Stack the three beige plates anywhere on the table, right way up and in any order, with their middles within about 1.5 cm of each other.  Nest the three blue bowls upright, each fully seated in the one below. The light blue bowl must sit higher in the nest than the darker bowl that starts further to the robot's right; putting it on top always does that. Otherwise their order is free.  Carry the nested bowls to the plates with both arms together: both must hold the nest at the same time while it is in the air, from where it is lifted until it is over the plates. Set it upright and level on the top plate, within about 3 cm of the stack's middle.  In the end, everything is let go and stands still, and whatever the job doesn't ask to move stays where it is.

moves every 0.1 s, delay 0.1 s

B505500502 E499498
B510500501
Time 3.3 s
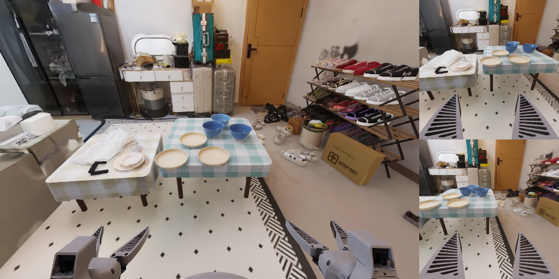C530 R575617329503537593600498498119e551564170 L438619326497537593600502503119e440558166 E500530

B515500501
B519500501
B521500500
B521500500
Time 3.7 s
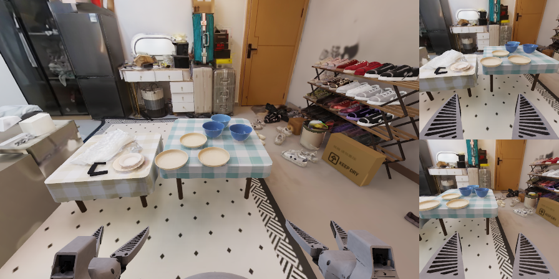C530 R573614331503537593600498498119e549561171 L437616328497537593600502502119e438555168 E500530

B522500500
B522500500
B522500500
B522500501
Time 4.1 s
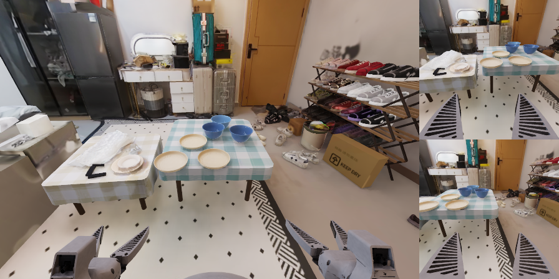C531 R574619330501537593600498500119e552566170 L438621324496537593600502504119e441560164 E500530

B522500501
B522500500
B522500500
B522500500
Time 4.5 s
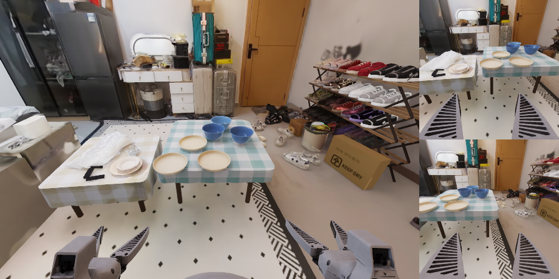C530 R575619329503537593600498498119e551566169 L439621326497537593600502502119e440560166 E500530

B522500500
B522500500
B522500500
B522500501
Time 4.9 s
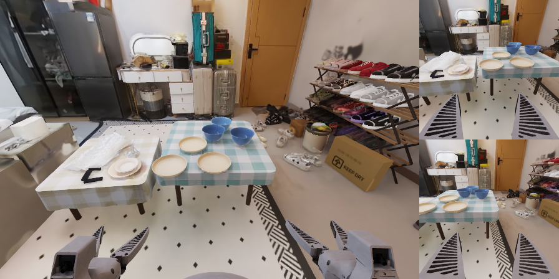C529 R574618329503537593600498497119e549565170 L438620327498537593600502502119e438559167 E500530

B522500501
B521500500
B522500500
B522501500
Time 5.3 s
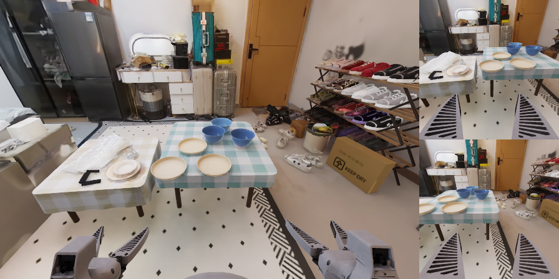C529 R575617329502537593600498499119e552564169 L439619325496537593600502503119e441558165 E500530

B522501500
B522501500
B522501500
B522501500
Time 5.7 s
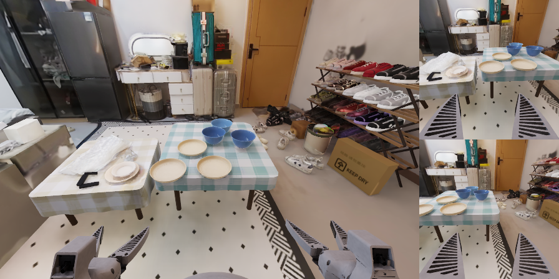C530 R578613328503537593600498498119e554560169 L442615326497537593600502502119e442554166 E500530

B522501500
B522501500
B522501500
B522501500
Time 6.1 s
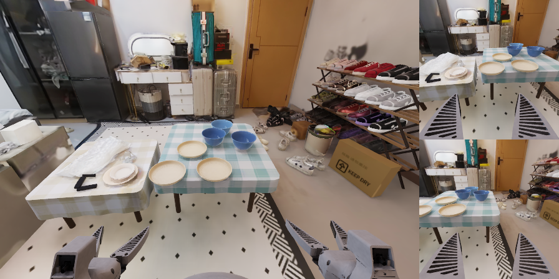C531 R572621327503537593600498498119e548568167 L436624324497537593600502502119e437562164 E500530

B522501501
B522501500
B521501500
B521501500
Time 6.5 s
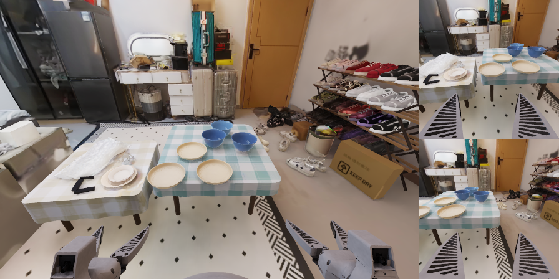C530 R574617331501537593600498500119e554564171 L438619325495537593600502505119e443558165 E500530

B521501500
B522501500
B522501501
B522501500
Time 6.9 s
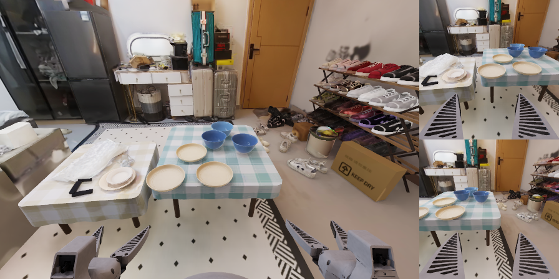C530 R572612329502537593600498499119e548559169 L435614325496537593600502503119e437553165 E500530

B522501500
B522501501
B522501500
B522501500
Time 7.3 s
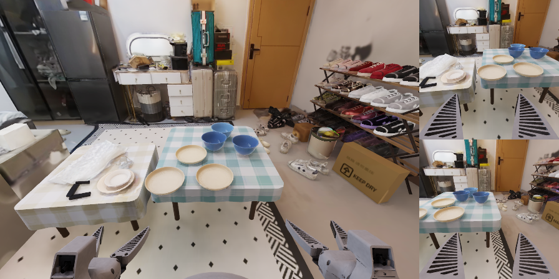C530 R574620327502537593600498499119e551567167 L438622323496537593600502503119e440561163 E500530

B522501501
B522501501
B522501500
B522501500
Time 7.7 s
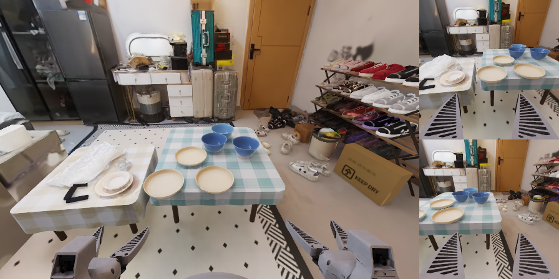C529 R574620332503537593600498498119e550567172 L438622329497537593600502502119e439561169 E500530

B522501500
B522501500
B522501501
B522501500
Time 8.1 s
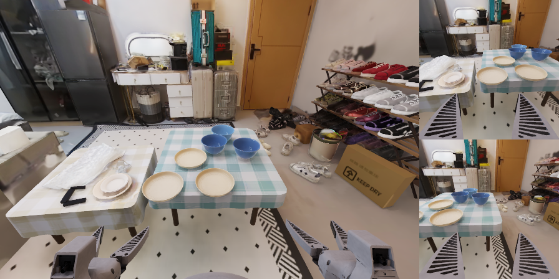C530 R574618329502537593600498498119e550565169 L437620325497537593600502503119e439559165 E500530

B522501500
B522501500
B522501500
B522501500
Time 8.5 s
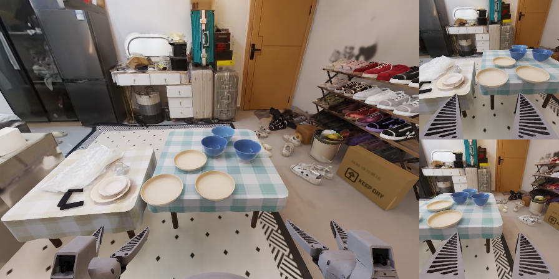C530 R574619326504537593600498497119e548566167 L438621325498537593600502501119e437560165 E500530

B522501500
B521501500
B521501501
B521501501
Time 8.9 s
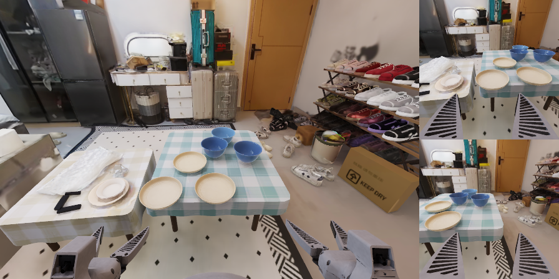C530 R574616330502537593600498499119e552563170 L438619325496537593600502504119e441557165 E500530

B522501500
B522501500
B522501500
B522502500
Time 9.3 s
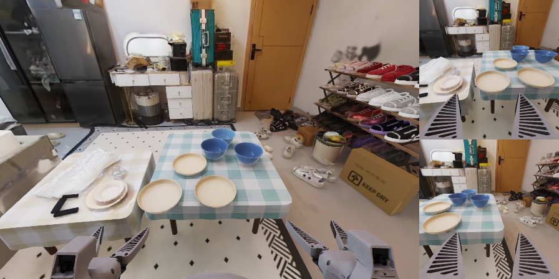C530 R576619327504537593600498497119e550566168 L440621325498537593600502501119e439560165 E500530

B522502500
B522502500
B522501501
B522501501
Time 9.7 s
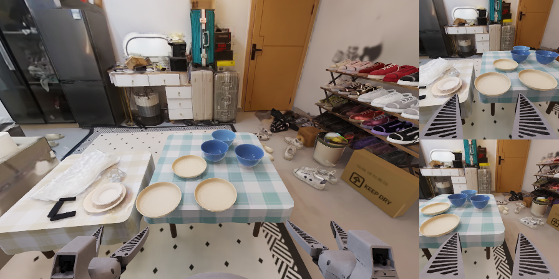C530 R575618332503537593600498498119e551565173 L438621329497537593600502502119e439559169 E500530

B522501500
B522501500
B522501500
B522501500
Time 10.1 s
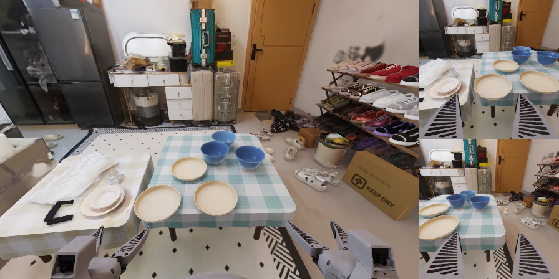C530 R574616330502537593600498499119e551563170 L438619325496537593600502503119e440557165 E500530

B522501500
B522501501
B522501500
B522501500
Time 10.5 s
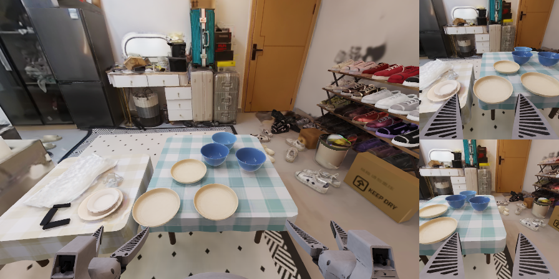C530 R574618331502537593600498499119e552565171 L438620326496537593600502503119e440559167 E500530

B522501500
B522501500
B522501500
B522501500
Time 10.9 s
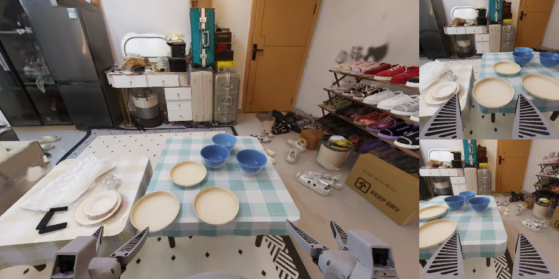C530 R575621329503537593600498498119e551567169 L439623326497537593600502502119e440561166 E500530

B522501500
B522501501
B522501500
B521501500
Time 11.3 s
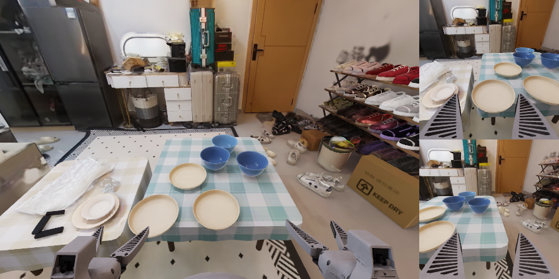C531 R577619330502537593600498499119e554565170 L441621326496537593600502503119e443559166 E500530

B521501500
B521502500
B522502500
B522502501
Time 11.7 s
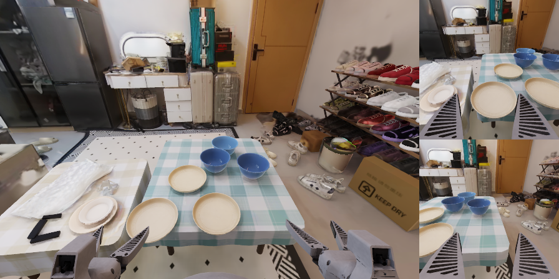C530 R574617327502537593600498498119e551563168 L438619324497537593600502503119e439557164 E500530

B522501500
B522501500
B522501500
B522501500
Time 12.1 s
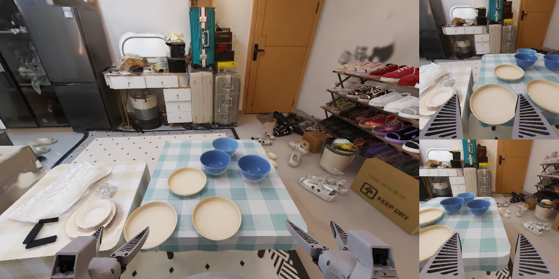C530 R574616332502537593600498499119e552563172 L438619327496537593600502504119e441557168 E500530

B522501501
B522501500
B522501500
B522501501
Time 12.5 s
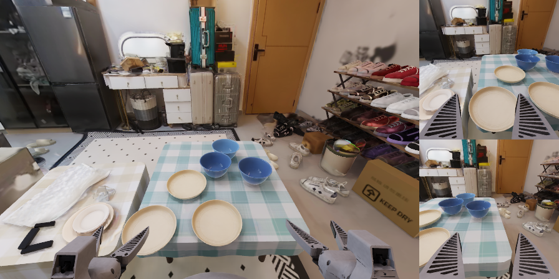C530 R573618328503537593600498498119e549565169 L437620325497537593600502502119e438559165 E500530

B522501500
B522501500
B522501501
B522501500
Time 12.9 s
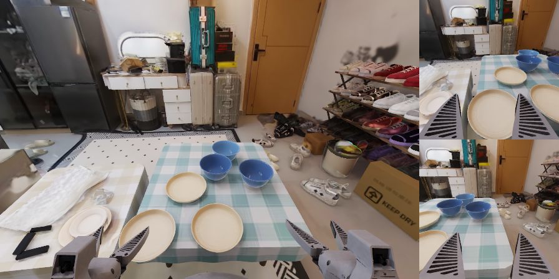C530 R579619329502537593600498499119e556566169 L443621324496537593600502503119e445560164 E500530

B522501500
B517501500
B512501500
B507501500
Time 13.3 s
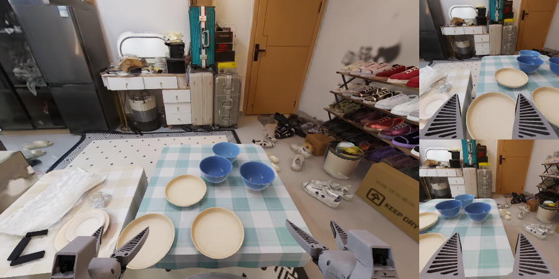C530 R579618333502537593600498498119e555565173 L442620329497537593600502503119e444559169 E500530

hold
hold
hold
hold
E500607
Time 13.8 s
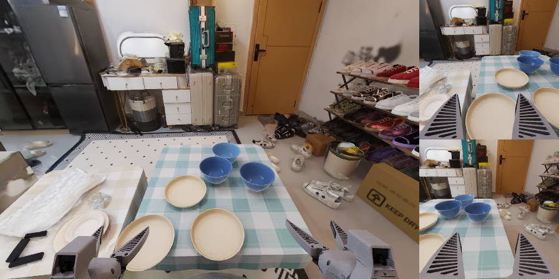C530 R579618332502537593600498498119e555565172 L442620328497537593600502503119e444559168 E500535

E500607
E500563
E500515
hold
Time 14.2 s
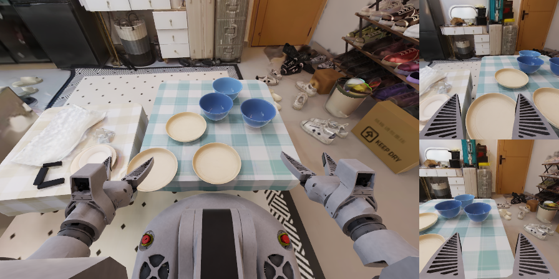C550 R576611327502537593600498499119e552558167 L439613323497537593600502503119e441552163 E500550

hold
R501500506500500501460 L498502499500499498460
R501501512499499501460 L496504499499498497460
R502501529498497503460 L491509499498497493460
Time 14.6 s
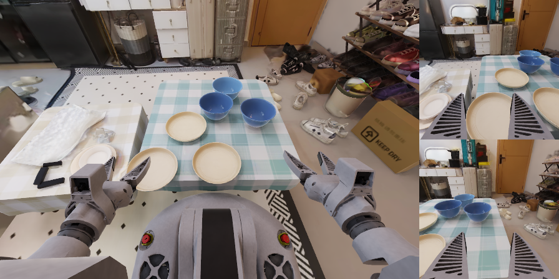C550 R576612328502539592600498499074e554565171 L438615322496538592600500504075e442553163 E500550

R503500543498496504460 L487513498497495490460
R503498557499496505465 L484516498496494489460
R504498564498495506490 L484517498496494488483e498509504
R505498571498495507500 L485517498496494488500e494509505
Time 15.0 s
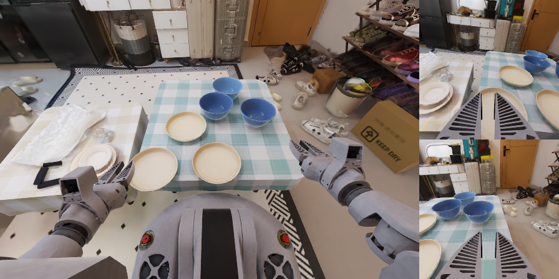C550 R577616347493544589600506505029e561588194 L433621321495543590598485512024e445556164 E500550

R505497575498495507500 L485517498496495489500
R506497576498494507500e534529603 L486517499496494489500
R508496576498494506500e535513596 L487517500496494489500
R510498575497495506500 L486518500496494488500e492513508
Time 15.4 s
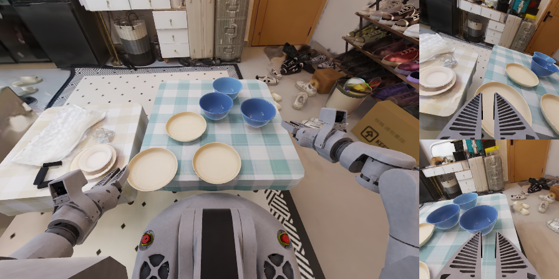C550 R579619376481548586598517512029e572603232 L427628320496550587593471521024e444561166 E500550

R507499575497495507500 L486518501496494488500e488512508
R503502566497495506500 L490519502496495490500
R503505557498496505500 L493518505497495490500
R501505537499497504500e518487531 L496512505498496493500
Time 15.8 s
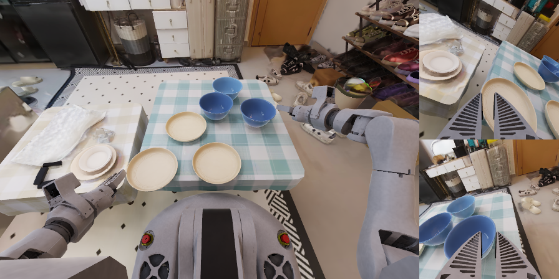C550 R580623401471551581595527517029e581601259 L423636320497555584585458530024e441566170 E500550

R500507521e514492514 L499507505499497496500e493507506
R502505508 L500503503e493501502
R500501502
hold
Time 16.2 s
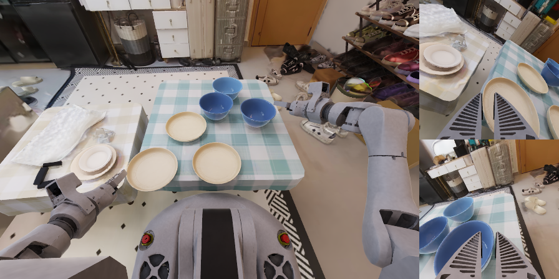C550 R580624406470550581594528518029e584598265 L422638321497556583583455533024e440569172 E500550

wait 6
R499505503 L500504502
R498509506 L500509505
R498515510 L499515510
R497519513 L499520513
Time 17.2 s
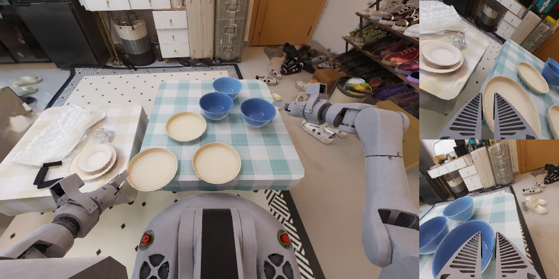C550 R579628408469550581594529518029e583598265 L423642323497556583582454533024e440571173 E500550

R497519512 L498519513
R497516510 L498516512e492511511
R498510507 L499511509
R499506505 L498507505
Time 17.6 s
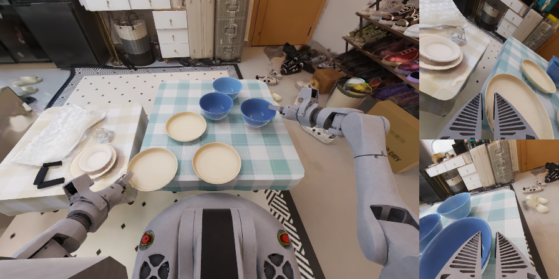C550 R578635412469550581594529518029e582598266 L423649327498556583582454533024e438575177 E500550

R500502503 L497502503
L498500502
L498499501
L498500501
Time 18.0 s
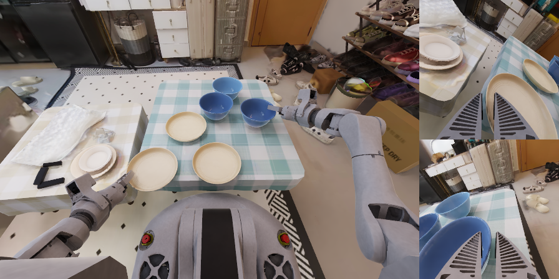C550 R578636413469550581594529518029e582598267 L423649327497556583582454533024e437576178 E500550

hold
L498499501
hold
hold
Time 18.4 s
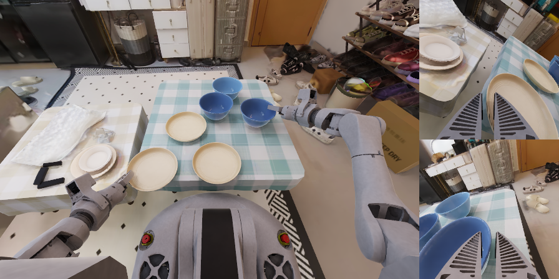C550 R578636413469550581594528518029e582598267 L423649328497556583583455533024e437576178 E500550

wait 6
R500500500500499500470 L500500500500500500475
R500500500500499500470 L500500500500500500475
R501499500500500500491 L500500500500500500495
hold
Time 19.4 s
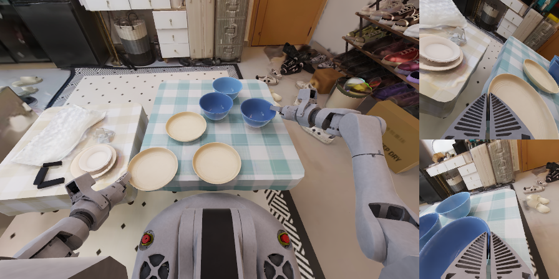C550 R578636413469550581594528519004e582598267 L423649328497556583583455533003e437576178 E500550

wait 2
R500494500 L500494500
R500488500 L500488500
R499471501500501500496 L509475502500502499497
R499458502500503500496 L517466503500504499498
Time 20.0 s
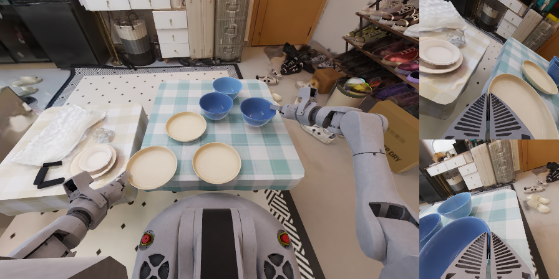C550 R577631413470551580594528518004e581597269 L423644328498556583583455532003e437576178 E500550

R483451505501503501496 L537471508500507499498
R468451507501504501496 L552481512500509499498
R454459510501504501496 L560490515501509499498
R445467511501503502496e457495518 L559495515501509499498
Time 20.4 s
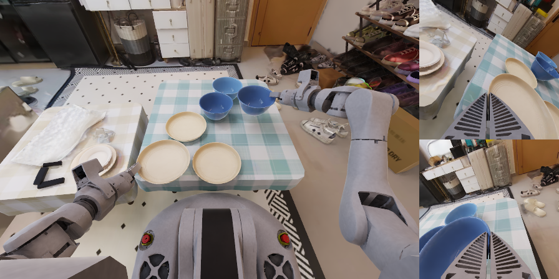C550 R568614415475551582595527512004e571596275 L442636332508556583586455523003e436579181 E500550

R440475511501503501496e455494513 L555498514500508500498
R440477511501503501496 L556498515500508501498
R438479511501503502496 L556497516501508500498
R439481512501504501496 L556497516501509500498
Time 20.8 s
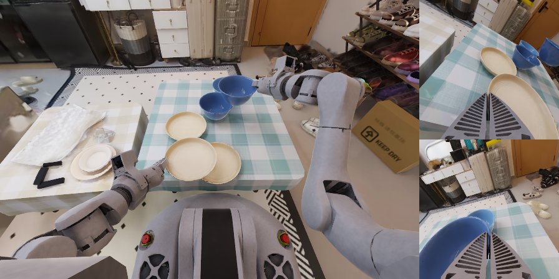C550 R545606419480551584596527507004e554593279 L466636338518556581588454512003e436586189 E500550

R449495510501504501496 L549500514500508500498
R458509508500503502496e484500491 L544500513500506500498
R479518503e501506491 L530500509500504501498
R496519501 L518499506501503500498
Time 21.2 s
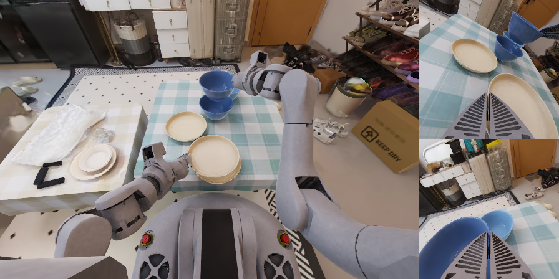C550 R528607422483550585596529503004e543591278 L484636343525556579589455504003e436592197 E500550

R502512500 L507500503
R498505499 L503500501
R498501499 L502499501
R498501499 L502499501
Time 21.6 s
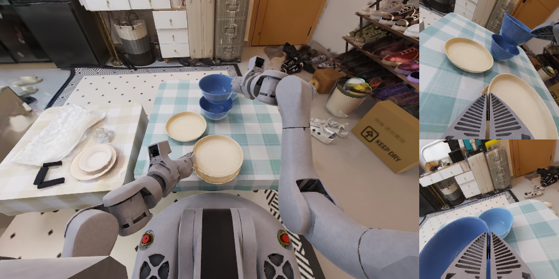C550 R529610422483551585596528502004e544592277 L485636343526556579589455502003e436593199 E500550

hold
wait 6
R500507501 L500503500500500501498
R500515501500501499497 L499506500
R502530500 L497512501500500503498
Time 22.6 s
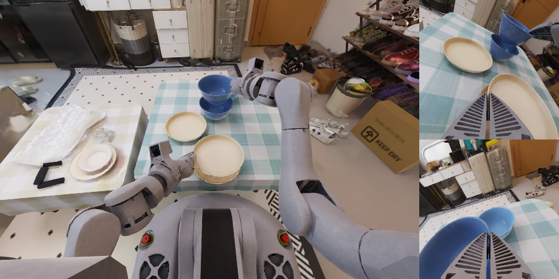C550 R528612422483550585596529502004e545593276 L486637344526555579589455502003e436594200 E500550

R503540500499501498497 L498516500500500504498
R505539499e512508491 L499515499
R504531499e511506493 L499512499
R505520500 L499509499
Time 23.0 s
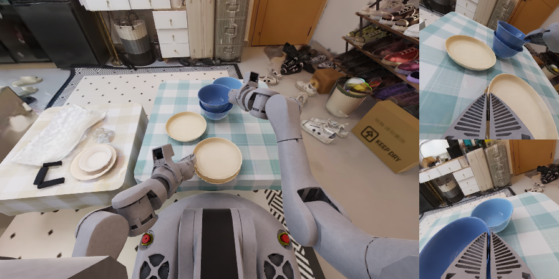C550 R528626422484551585596527502004e548596272 L485642344524556579591458502003e435593200 E500550

R503513500 L500506499
R502506500 L500503498
R502503500 L500502498
R502501500
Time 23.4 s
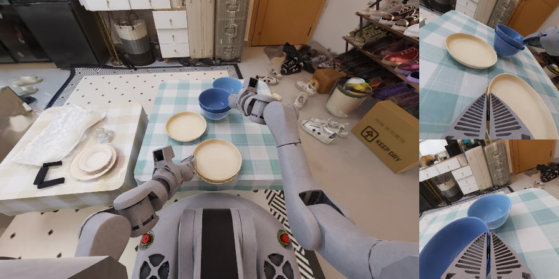C550 R528629422484551584596527502003e549597271 L485643344524556579591458503003e434593200 E500550

R502500500
R502500501
R502500501
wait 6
R500500500500500500527 L500499500500500500522
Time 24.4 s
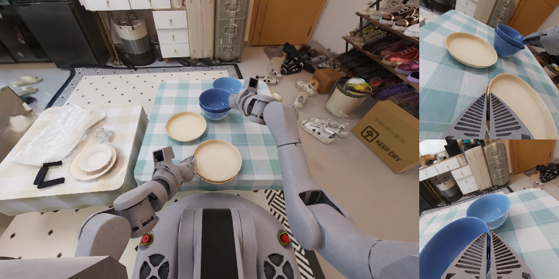C550 R529629422485551584596527501003e549597271 L485644344524556579591458502003e434593200 E500550

R500500500500500500527 L500499500500500500522
R500499500500500500518 L500499500500500500516
R500500500
R501496497 L499493497
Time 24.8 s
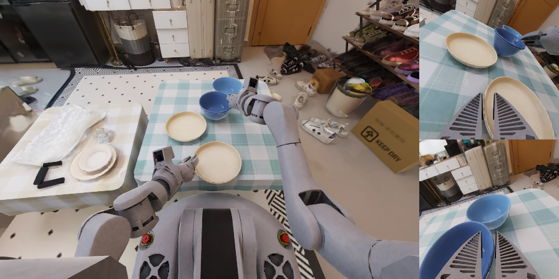C550 R528629422485551584596527501028e549597271 L485644344524556579591458502024e434593199 E500550

R502492495 L497488494
R506482495500502500500 L486479501499497499500
R511474497500504501500 L476472508499494499500
R515478513500508501500 L469476526501492499500
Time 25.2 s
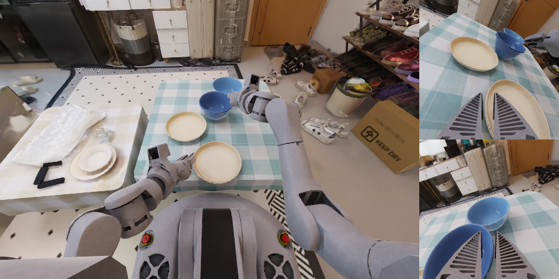C550 R531623421487551585597526499028e547595272 L479636344521557579591458506024e437594201 E500550

R519486528500511501500 L466487539501490498500
R520492536500512502500 L465494546500489498500
R520495538501512502500 L466495548501490498500
R518499536501512501500 L467495548501490498500
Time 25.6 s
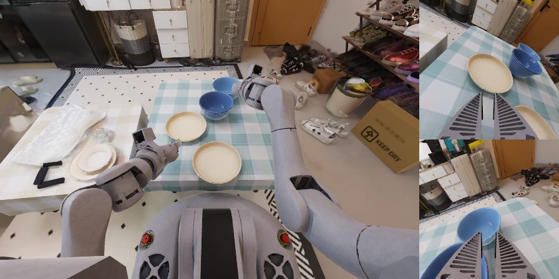C550 R538620434500551586595527484028e542590280 L464634360510556582588457519024e443600213 E500550

R517501534501511501500e499481526 L467497547501490498500
R512504528501509501500e502485522 L473500544501491498500e495507539
R510507522501507500500 L475504540501492498500e491504534
R505507513500505501500 L485507527501494499500
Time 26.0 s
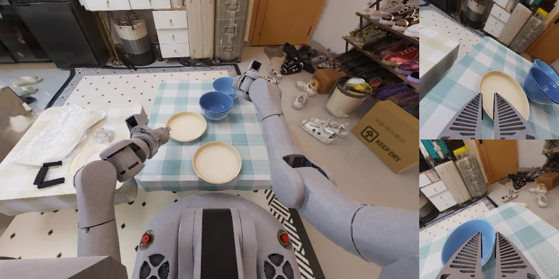C550 R543623445511550586592528471028e541584288 L452635377500556583584455530024e444604226 E500550

R502505506500503501500 L494508515500496499500
R502502502 L499506506
R503501501e505501502 L499501503
R503500501e505501501
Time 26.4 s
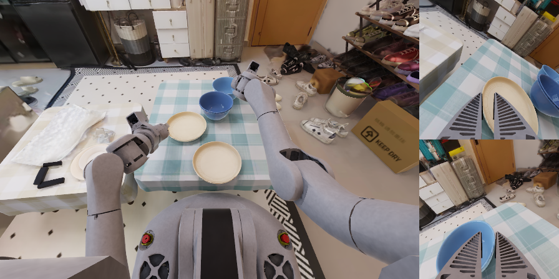C550 R543624447513550585591529469028e540582290 L451637380498556583583455533024e444604231 E500550

R503500500 Le496499499
Le496499499
hold
hold
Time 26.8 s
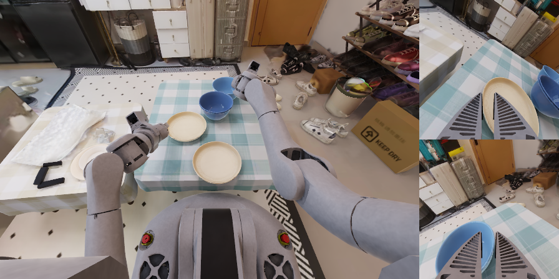C550 R543624447513550586591529469028e541582290 L450637380497556583583455533024e443604231 E500550

hold
R501506503 L500505503
R501510506 L500509505
R502515510 L500515509
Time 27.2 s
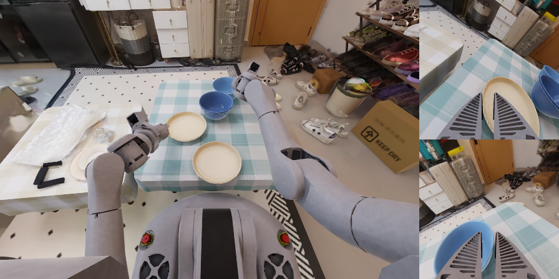C550 R543626447513551585590529469028e541581292 L451639381498556583582454533024e443604231 E500550

R503518514 L498521512
R504518514 L498521512
R504515512 L498518510
R503509509 L498512508
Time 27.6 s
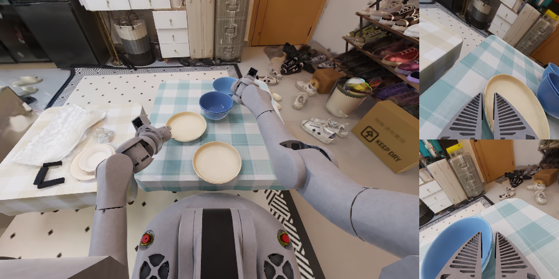C550 R544634452513551585590529469028e542578295 L451648386498556583582454533024e441604233 E500550

R503505506 L497507505
R502501504e505498504 L498502503
R502499502e505500502 L498500501
R504498501
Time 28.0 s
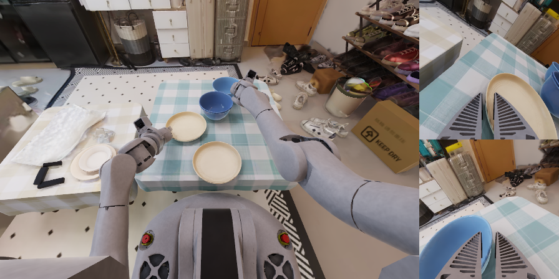C550 R544636453513551585590529469028e542576297 L451649387498556583582454533024e441604234 E500550

R502498501 L498500501
R501498501
L498499500
hold
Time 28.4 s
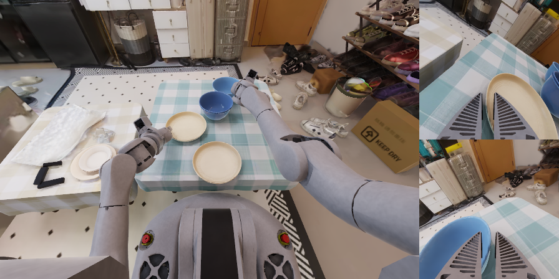C550 R544636454513550585590529469028e543576298 L451649387498556583583454533024e441604234 E500550

hold
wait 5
R500500500500500499471 L500501500500500500476
R500500500500500500471 L500500500500500500476
R499499500500500500491 L500500500500500500494
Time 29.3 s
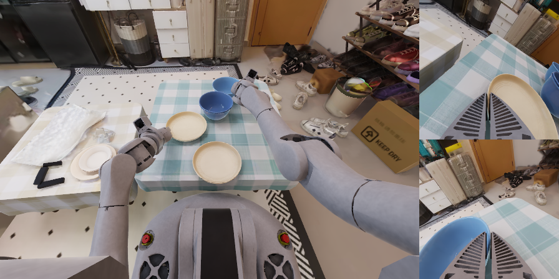C550 R545636454513550585591529469004e543576298 L450649387498556583583455533003e440604234 E500550

hold
hold
hold
R499493501 L498495499
R500488502 L496489497
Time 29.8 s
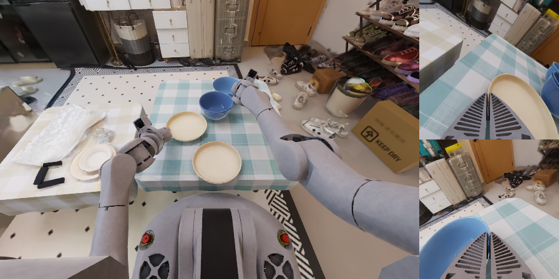C550 R545635454514550585591529469004e543576298 L450649387498556583583455533003e440604234 E500550

R501473505500497500496 L498475490500505500497
R503460508500495500496 L502465484500510499497
R502448500501493501496 L518470473500516500497
R499444490500491501496 L536480464500520501497
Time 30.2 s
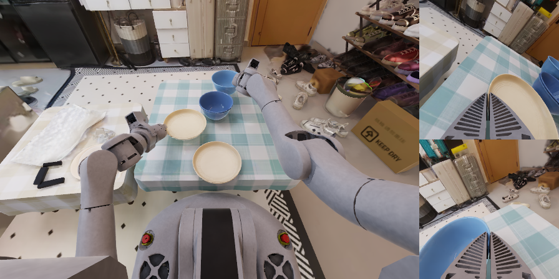C550 R543620455507550586593529476004e546577297 L452638380508556583586454522003e435603231 E500550

R490459471500490500496 L545491460500522500497
R483473457500490500496 L546497460500521500497
R478490447499490500496 L546500460499521500497e460483487
R477497445499490500496 L549500460499522500497e457480493
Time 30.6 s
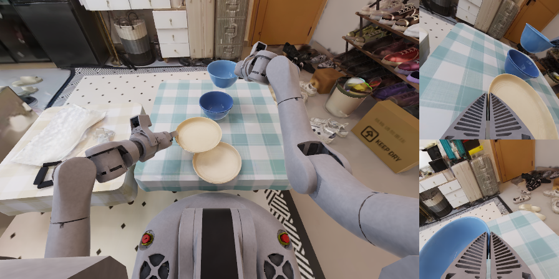C550 R536605440494550586595529490004e549585290 L472635365534556576588454495003e425599226 E500550

R479503449499491500496 L539500466500519501497
R483506455500493500496 L536498469500517500497
R491512472500495500496 L527498478500512500497
R496517486499497500496 L518499485500507500497e478487504
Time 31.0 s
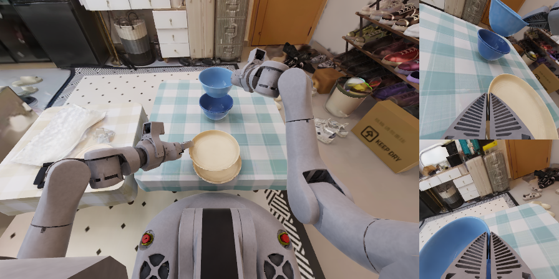C550 R529605425485550585596529500004e550592281 L484635354548556567586455476003e414594225 E500550

R498511495 L509499493500503500497e483489503
R499503498e507502499
Re507501500
R502501500 L502499500
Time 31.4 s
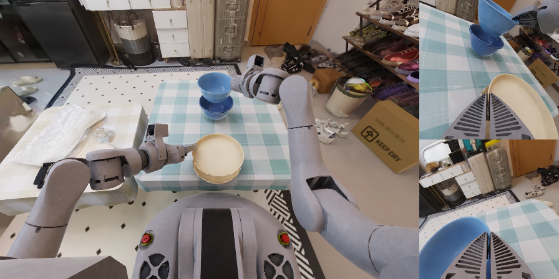C550 R528608422483550585596529502004e553594278 L487635352551556565585455473003e409591225 E500550

L502499500
L501499500
hold
hold
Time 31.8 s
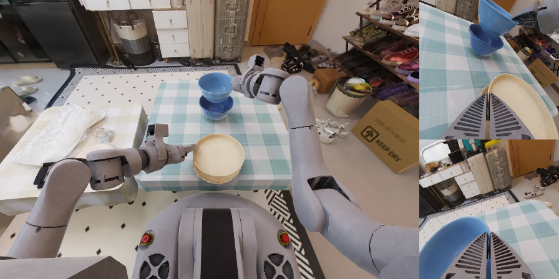C550 R528609422483550585596529501004e553594278 L488635352551556565585455473003e409591225 E500550

hold
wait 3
R501508500 L500501500
R501515501499500499496 L499504501500500501497
R503529500498500497496 L499511501500501503497
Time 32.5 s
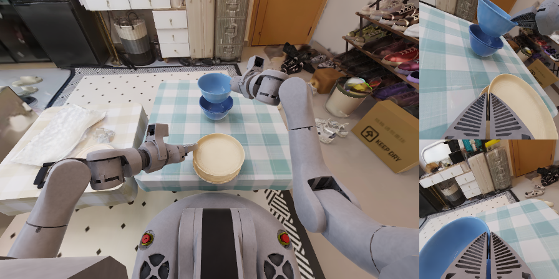C550 R528611422483551584596529502004e554595277 L488635351551556565585454473003e409591226 E500550

R504538501499500497496 L497517502501500505497e490493504
R504537500 L497515502501500503497e490493502
R504531499 L494515501
R503520499 L497510500
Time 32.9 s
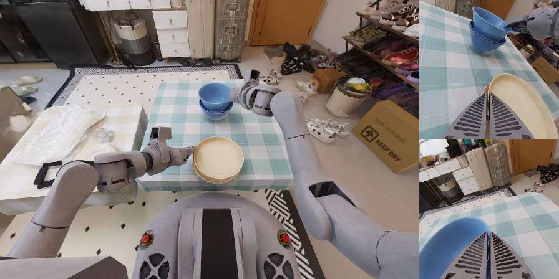C550 R528625422484552584596527502004e556597274 L488641352550557565586458472003e407589227 E500550

R503513500 L498507500
R502506500 L499504500
R501502500 L498503500
L498502500
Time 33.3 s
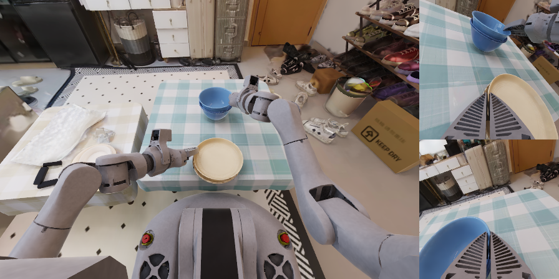C550 R528628422484552584596527501004e557597273 L488642352550558565586458472003e407589226 E500550

L498502500
L498501500
L498501500
hold
hold
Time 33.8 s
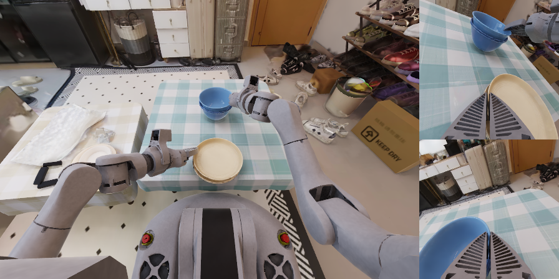C550 R529628422484552584596527501004e557597273 L487642352549558565586458472004e407589226 E500550

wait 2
R500499500500500500540 L500500500500500500540
R500499500500500500540 L500500500500500500540
R500500500500500500532 L500500500500500500532
R500500500500500499509 L500500500500500500510
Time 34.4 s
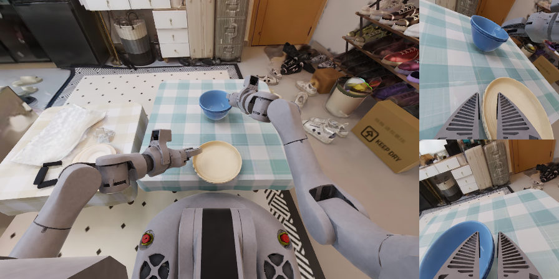C550 R529628422484552584596527501045e557597273 L488642352549558565586458472044e406589226 E500550

R500499499 L498494497
R501498499 L495487495
R501494497 L496474505501497500500
R501492496 L496464518502494501500
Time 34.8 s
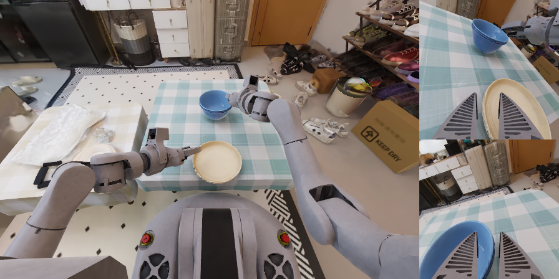C550 R529627422485552584597526502047e557598273 L485638352547558566587459474047e408590228 E500550

R502492495 L502465539505492501500
R503492495 L506472554506491501500e514513542
R503491494500500501500 L505478561506490501500e514510548
R502491494501501502500 L504478564506490501500
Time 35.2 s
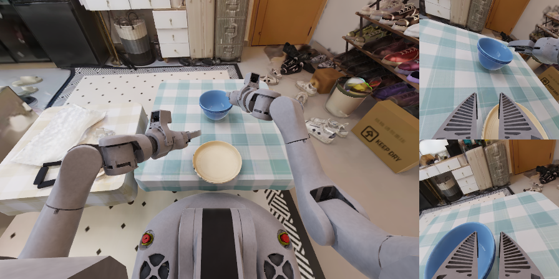C550 R529623420484552584597526502047e557598272 L486628370537555575591463482047e414595239 E500550

R502492494502501501500 L504478564507490501500
R502492494503501501500 L505478564507490501500
R503494493503501501500 L505480563506489501500
R502498492502501501500 L505479563506489501500
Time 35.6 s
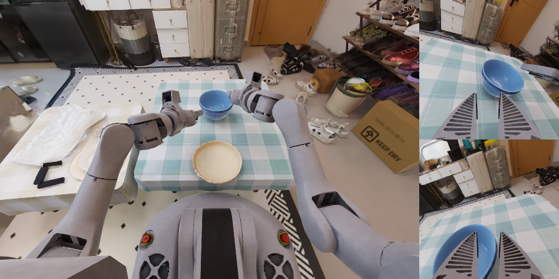C550 R529620418484549586596528502047e557599269 L487623392526550582594467491047e421597255 E500550

R500502495502501501500 L506484557506491501500
R499504498 L505491551505492501500
R499504498 L504499533503494500500
R500504499 L504503518502497499500
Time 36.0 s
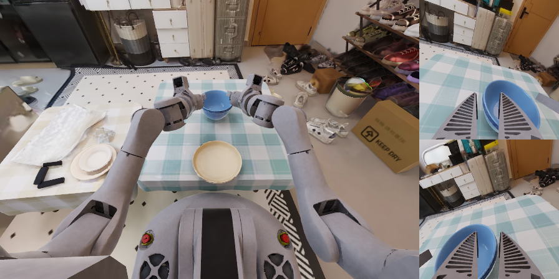C550 R529620417485547587596529501047e557600266 L488620413513545588595469501047e430596269 E500550

R500503499 L503503507
R501502499 L502500503e506501500
L503498501e505502500
L503500500
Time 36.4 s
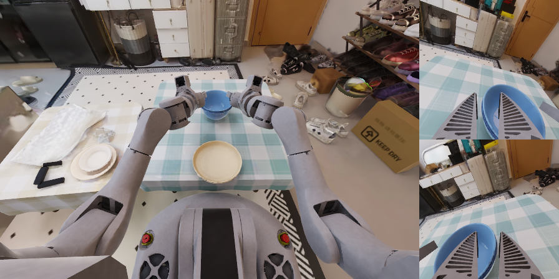C550 R529621416485547587596529501047e558600265 L488620416512544589595469503047e432596271 E500550

L502501499
L502501499
L502501499
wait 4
R499505504 L501506503
R499510507 L502511507
R499519512 L500516514
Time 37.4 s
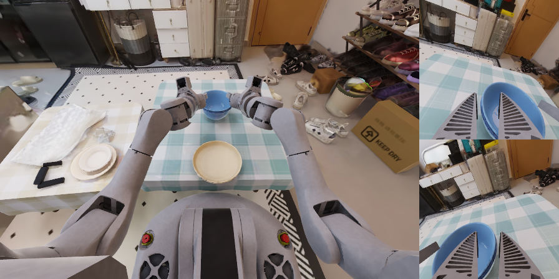C550 R529623417485547587596529502047e558600266 L489624417513545588595468502048e433596272 E500551

R498524517 L500520518
R499524516 L500519517
R500520514 L500516516
R500513510 L500509512
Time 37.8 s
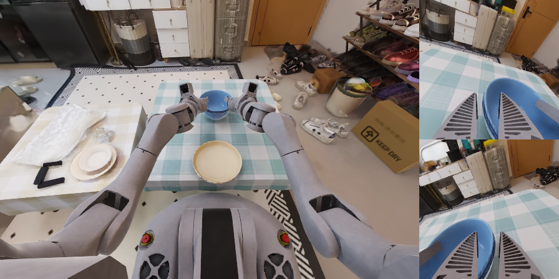C550 R528633423485547587596529502047e558600268 L490634422513545588595468502048e434594275 E500551

R500508507 L499504509
R500503504 L499499506
R499500502 L499497504
R499498501 L499495503
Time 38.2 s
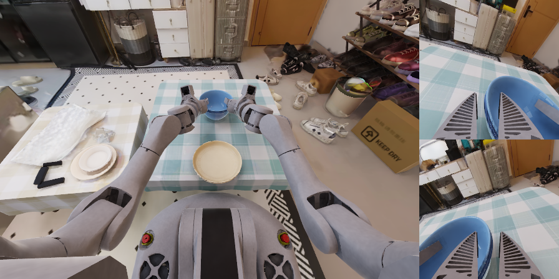C550 R528635425485547587596528501047e557599269 L490636424512545588595468503048e435594276 E500551

L499495502
L499495502
L499495502
L499496502
L499497502
L499498501
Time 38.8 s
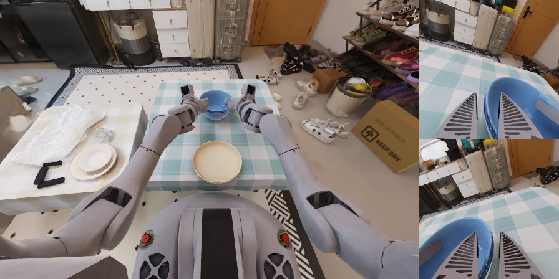C550 R527635425485547587596529501047e557599269 L490635424512544589595468502048e435594276 E500551

hold
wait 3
R500500500501500500492 L499500500500500501492
R500500500501500500492 L500500500500500501492
R500501500500500500484 L500500500500500500484
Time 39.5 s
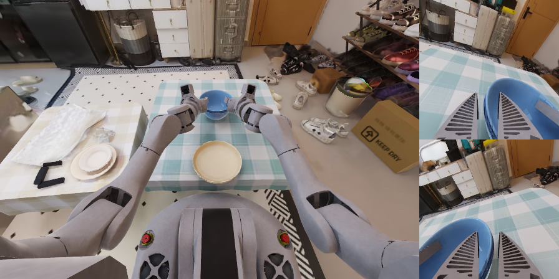C550 R527635425485546587596529502039e557599269 L490634425512544589595469502039e435594276 E500551

R501502500500500500484 L500501499500500500484
R501501500500500500484 L500501499500500500484
R500499500500500500486 L500501500500500500485
R500499500500500500488 L500501500500500500488
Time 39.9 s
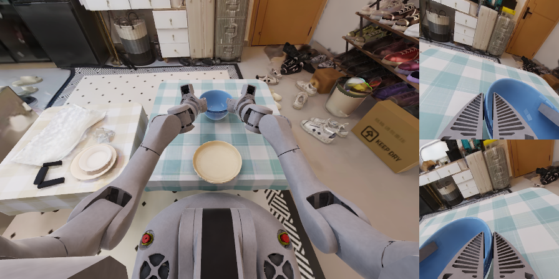C550 R528635425485546587596529502014e557599269 L490634425512544589595469502014e435594276 E500551

R500500500500500500490 L500501499500500500491
R500500500500500500491 L500501499500500500491
R500500500500500500495 L501501499500500500492
R500500500500500500495 L501501500500500500495
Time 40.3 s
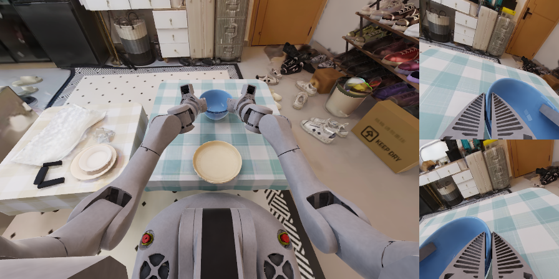C550 R528635425485546587596529501011e557599269 L490634425512544589595469502011e435594276 E500551

R500500500500500500495
R500495500 L501496499
R500490500 L501491499
R499477495 L501478495
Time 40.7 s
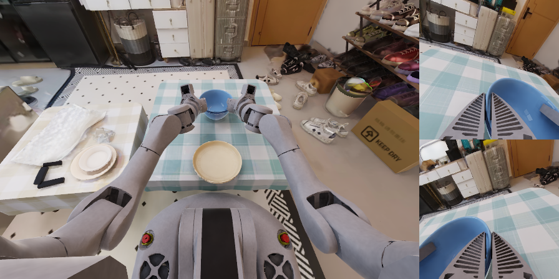C550 R528634424485547587596528502011e557599269 L490634424512544589595470502011e435594276 E500551

R500467491 L501468491
R499471474 L501471473
R499478458 L501479457
R500490448 L501490448
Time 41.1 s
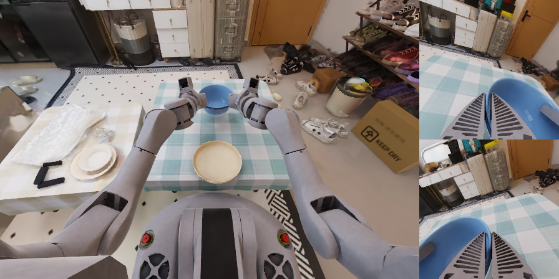C550 R528623415485546587596528502011e558601263 L490622415511543589595469503011e434596269 E500551

R500496446 L501497445
R499500444 L501501444e500514451
R500501444 L501501444e502511450
R500501444 L501501444
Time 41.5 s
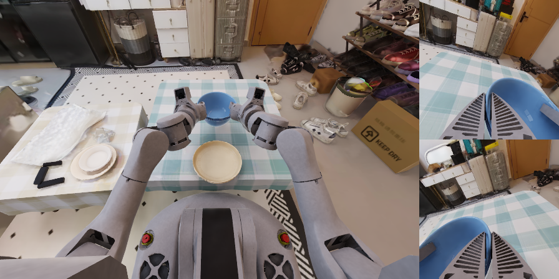C550 R528621393485546588596528502011e559604244 L490620393512543590595469502011e432601251 E500551

R499501444e501499444 L501501444
R499501444e502495442 L500501444
R499501444 L500501444
R499500445 L500500444e498493444
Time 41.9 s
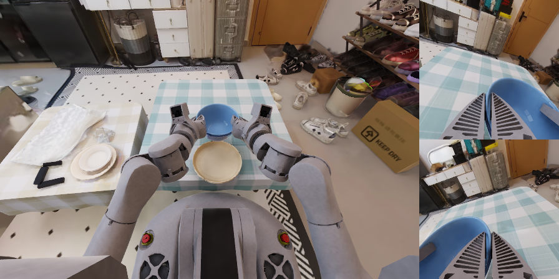C550 R528621372485546587596528502011e562603222 L490620371512543589595469502011e430601232 E500551

R499500444 L500500444e498489443
R500501451 L501501451
R500501458 L501501458
R500501472 L501501471
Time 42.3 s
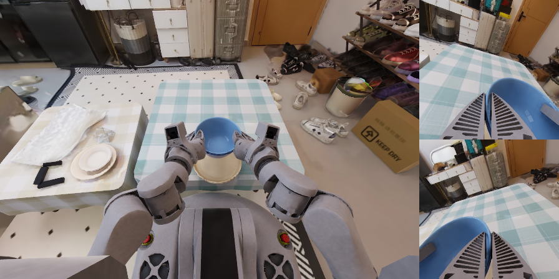C550 R528620352485546587596528502011e567597204 L490620352512544589595469503011e427597214 E500551

R500501482 L501502482
R501499492 L502500492e502497490
R500498497 L501498497e504500495
R500498500 L501498500
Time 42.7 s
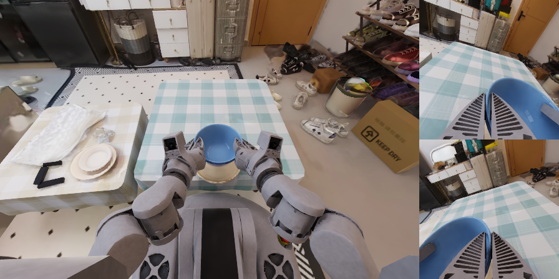C550 R528622348485547587596528501011e569593197 L490621347512544589595469503011e426594208 E500551

R500497500 L501497500
R500497501 L501497500
R500497501 L501497501
R500498501 L501498501
L501498500
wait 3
R500504500 L501504500
R501508500499500500490 L501508500499500500490
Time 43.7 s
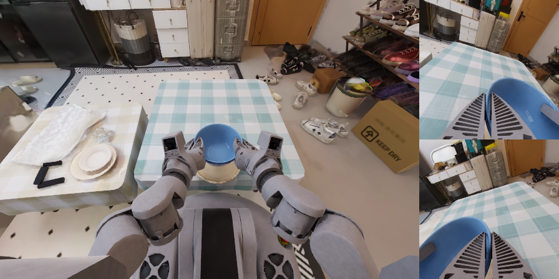C550 R528621348485546587596528501011e569593197 L490621348512543589595469503011e426594208 E500551

R501516499498500500490 L502517499497500500490
R501522500497500501490 L502522499496500500490
R501520500 L502520499
R501516499 L502516499
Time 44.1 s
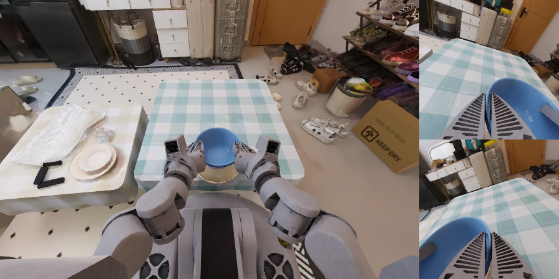C550 R528628348485549586596529501011e570593197 L490627347511547588595470504011e427594208 E500551

R501510499 L502511499
R500507499 L501508499
R500504499 L501505499
R500502499 L501503499
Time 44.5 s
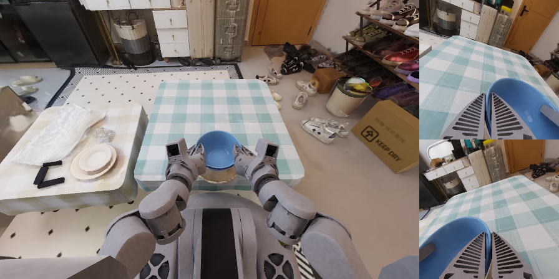C550 R528631348485549586596529500011e570592196 L490630347512547588595469504011e426594208 E500551

L500502499
hold
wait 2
R499500500499500500538 L500501500500500500538
R499500500499500500538 L500501500500500500538
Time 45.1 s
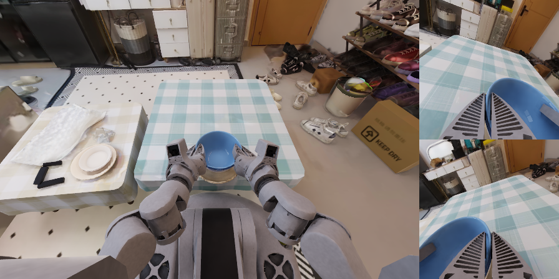C550 R528631348485549586596529500021e570592196 L490630347512547588595469504020e426594208 E500551

R500500500500500500527 L500501500500500500528
R501501500500500500505 L500501499499500501505
R502497497 L499496497
R502492494 L498490496
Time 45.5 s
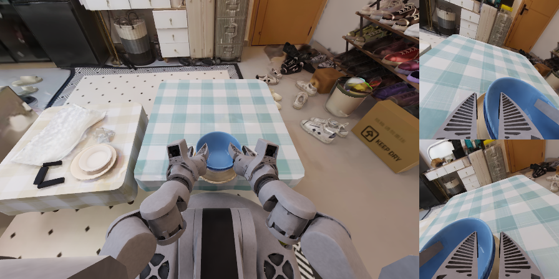C550 R528630347484549586596530501047e570592195 L490630347512547587595470504048e426594207 E500551

R505480489 L496479489
R507471484 L494471483
R514467483 L487467483
R520466485 L481467484
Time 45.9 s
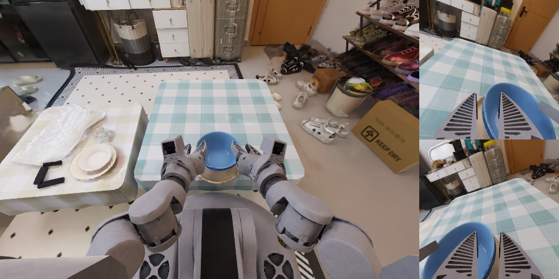C550 R531620342484549586595530501047e571590193 L488619342512547587595469504048e426592204 E500551

R523472489 L478472489
R524477494 L477477493e502491483
R517486496 L483485496e504494487
R510491498 L491491496
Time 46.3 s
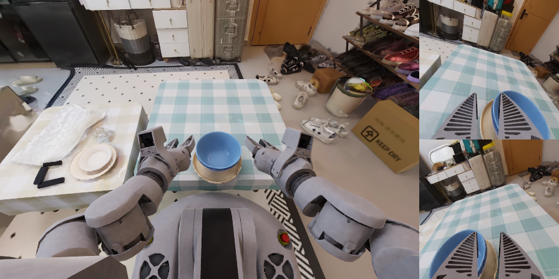C550 R540610340485549586596529500047e571589191 L479609339511547587595470504048e425589199 E500551

R505496499 L496497498
R502498500
hold
hold
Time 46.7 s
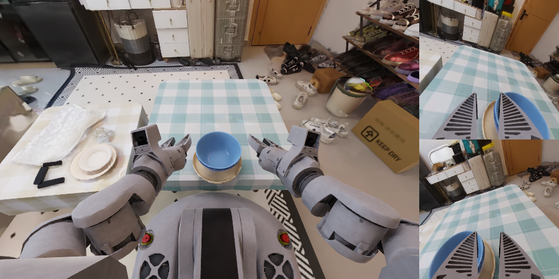C550 R541609339485549586596529500047e571589191 L477609339511547587595470504048e425589198 E500551

hold
hold
hold
hold
hold
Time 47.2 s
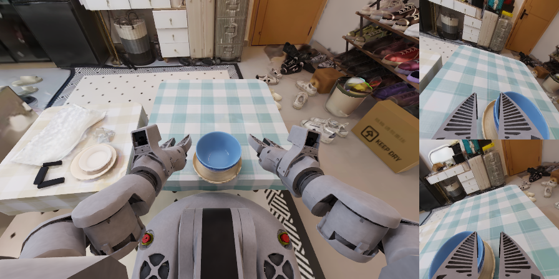C550 R541609339485549586596529500047e570589191 L478609339512548587595470504048e425589198 E500551

hold
hold
hold
hold
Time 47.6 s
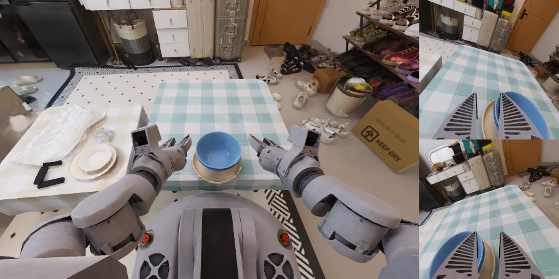C550 R541609339485549586596529500047e570589191 L478609339512548587595470504048e425589198 E500551

hold
hold
hold
hold
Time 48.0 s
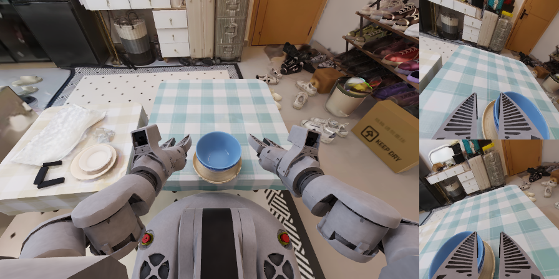C550 R541609339485549586596529500047e570589191 L478609339512548587595470504048e425589198 E500551

done
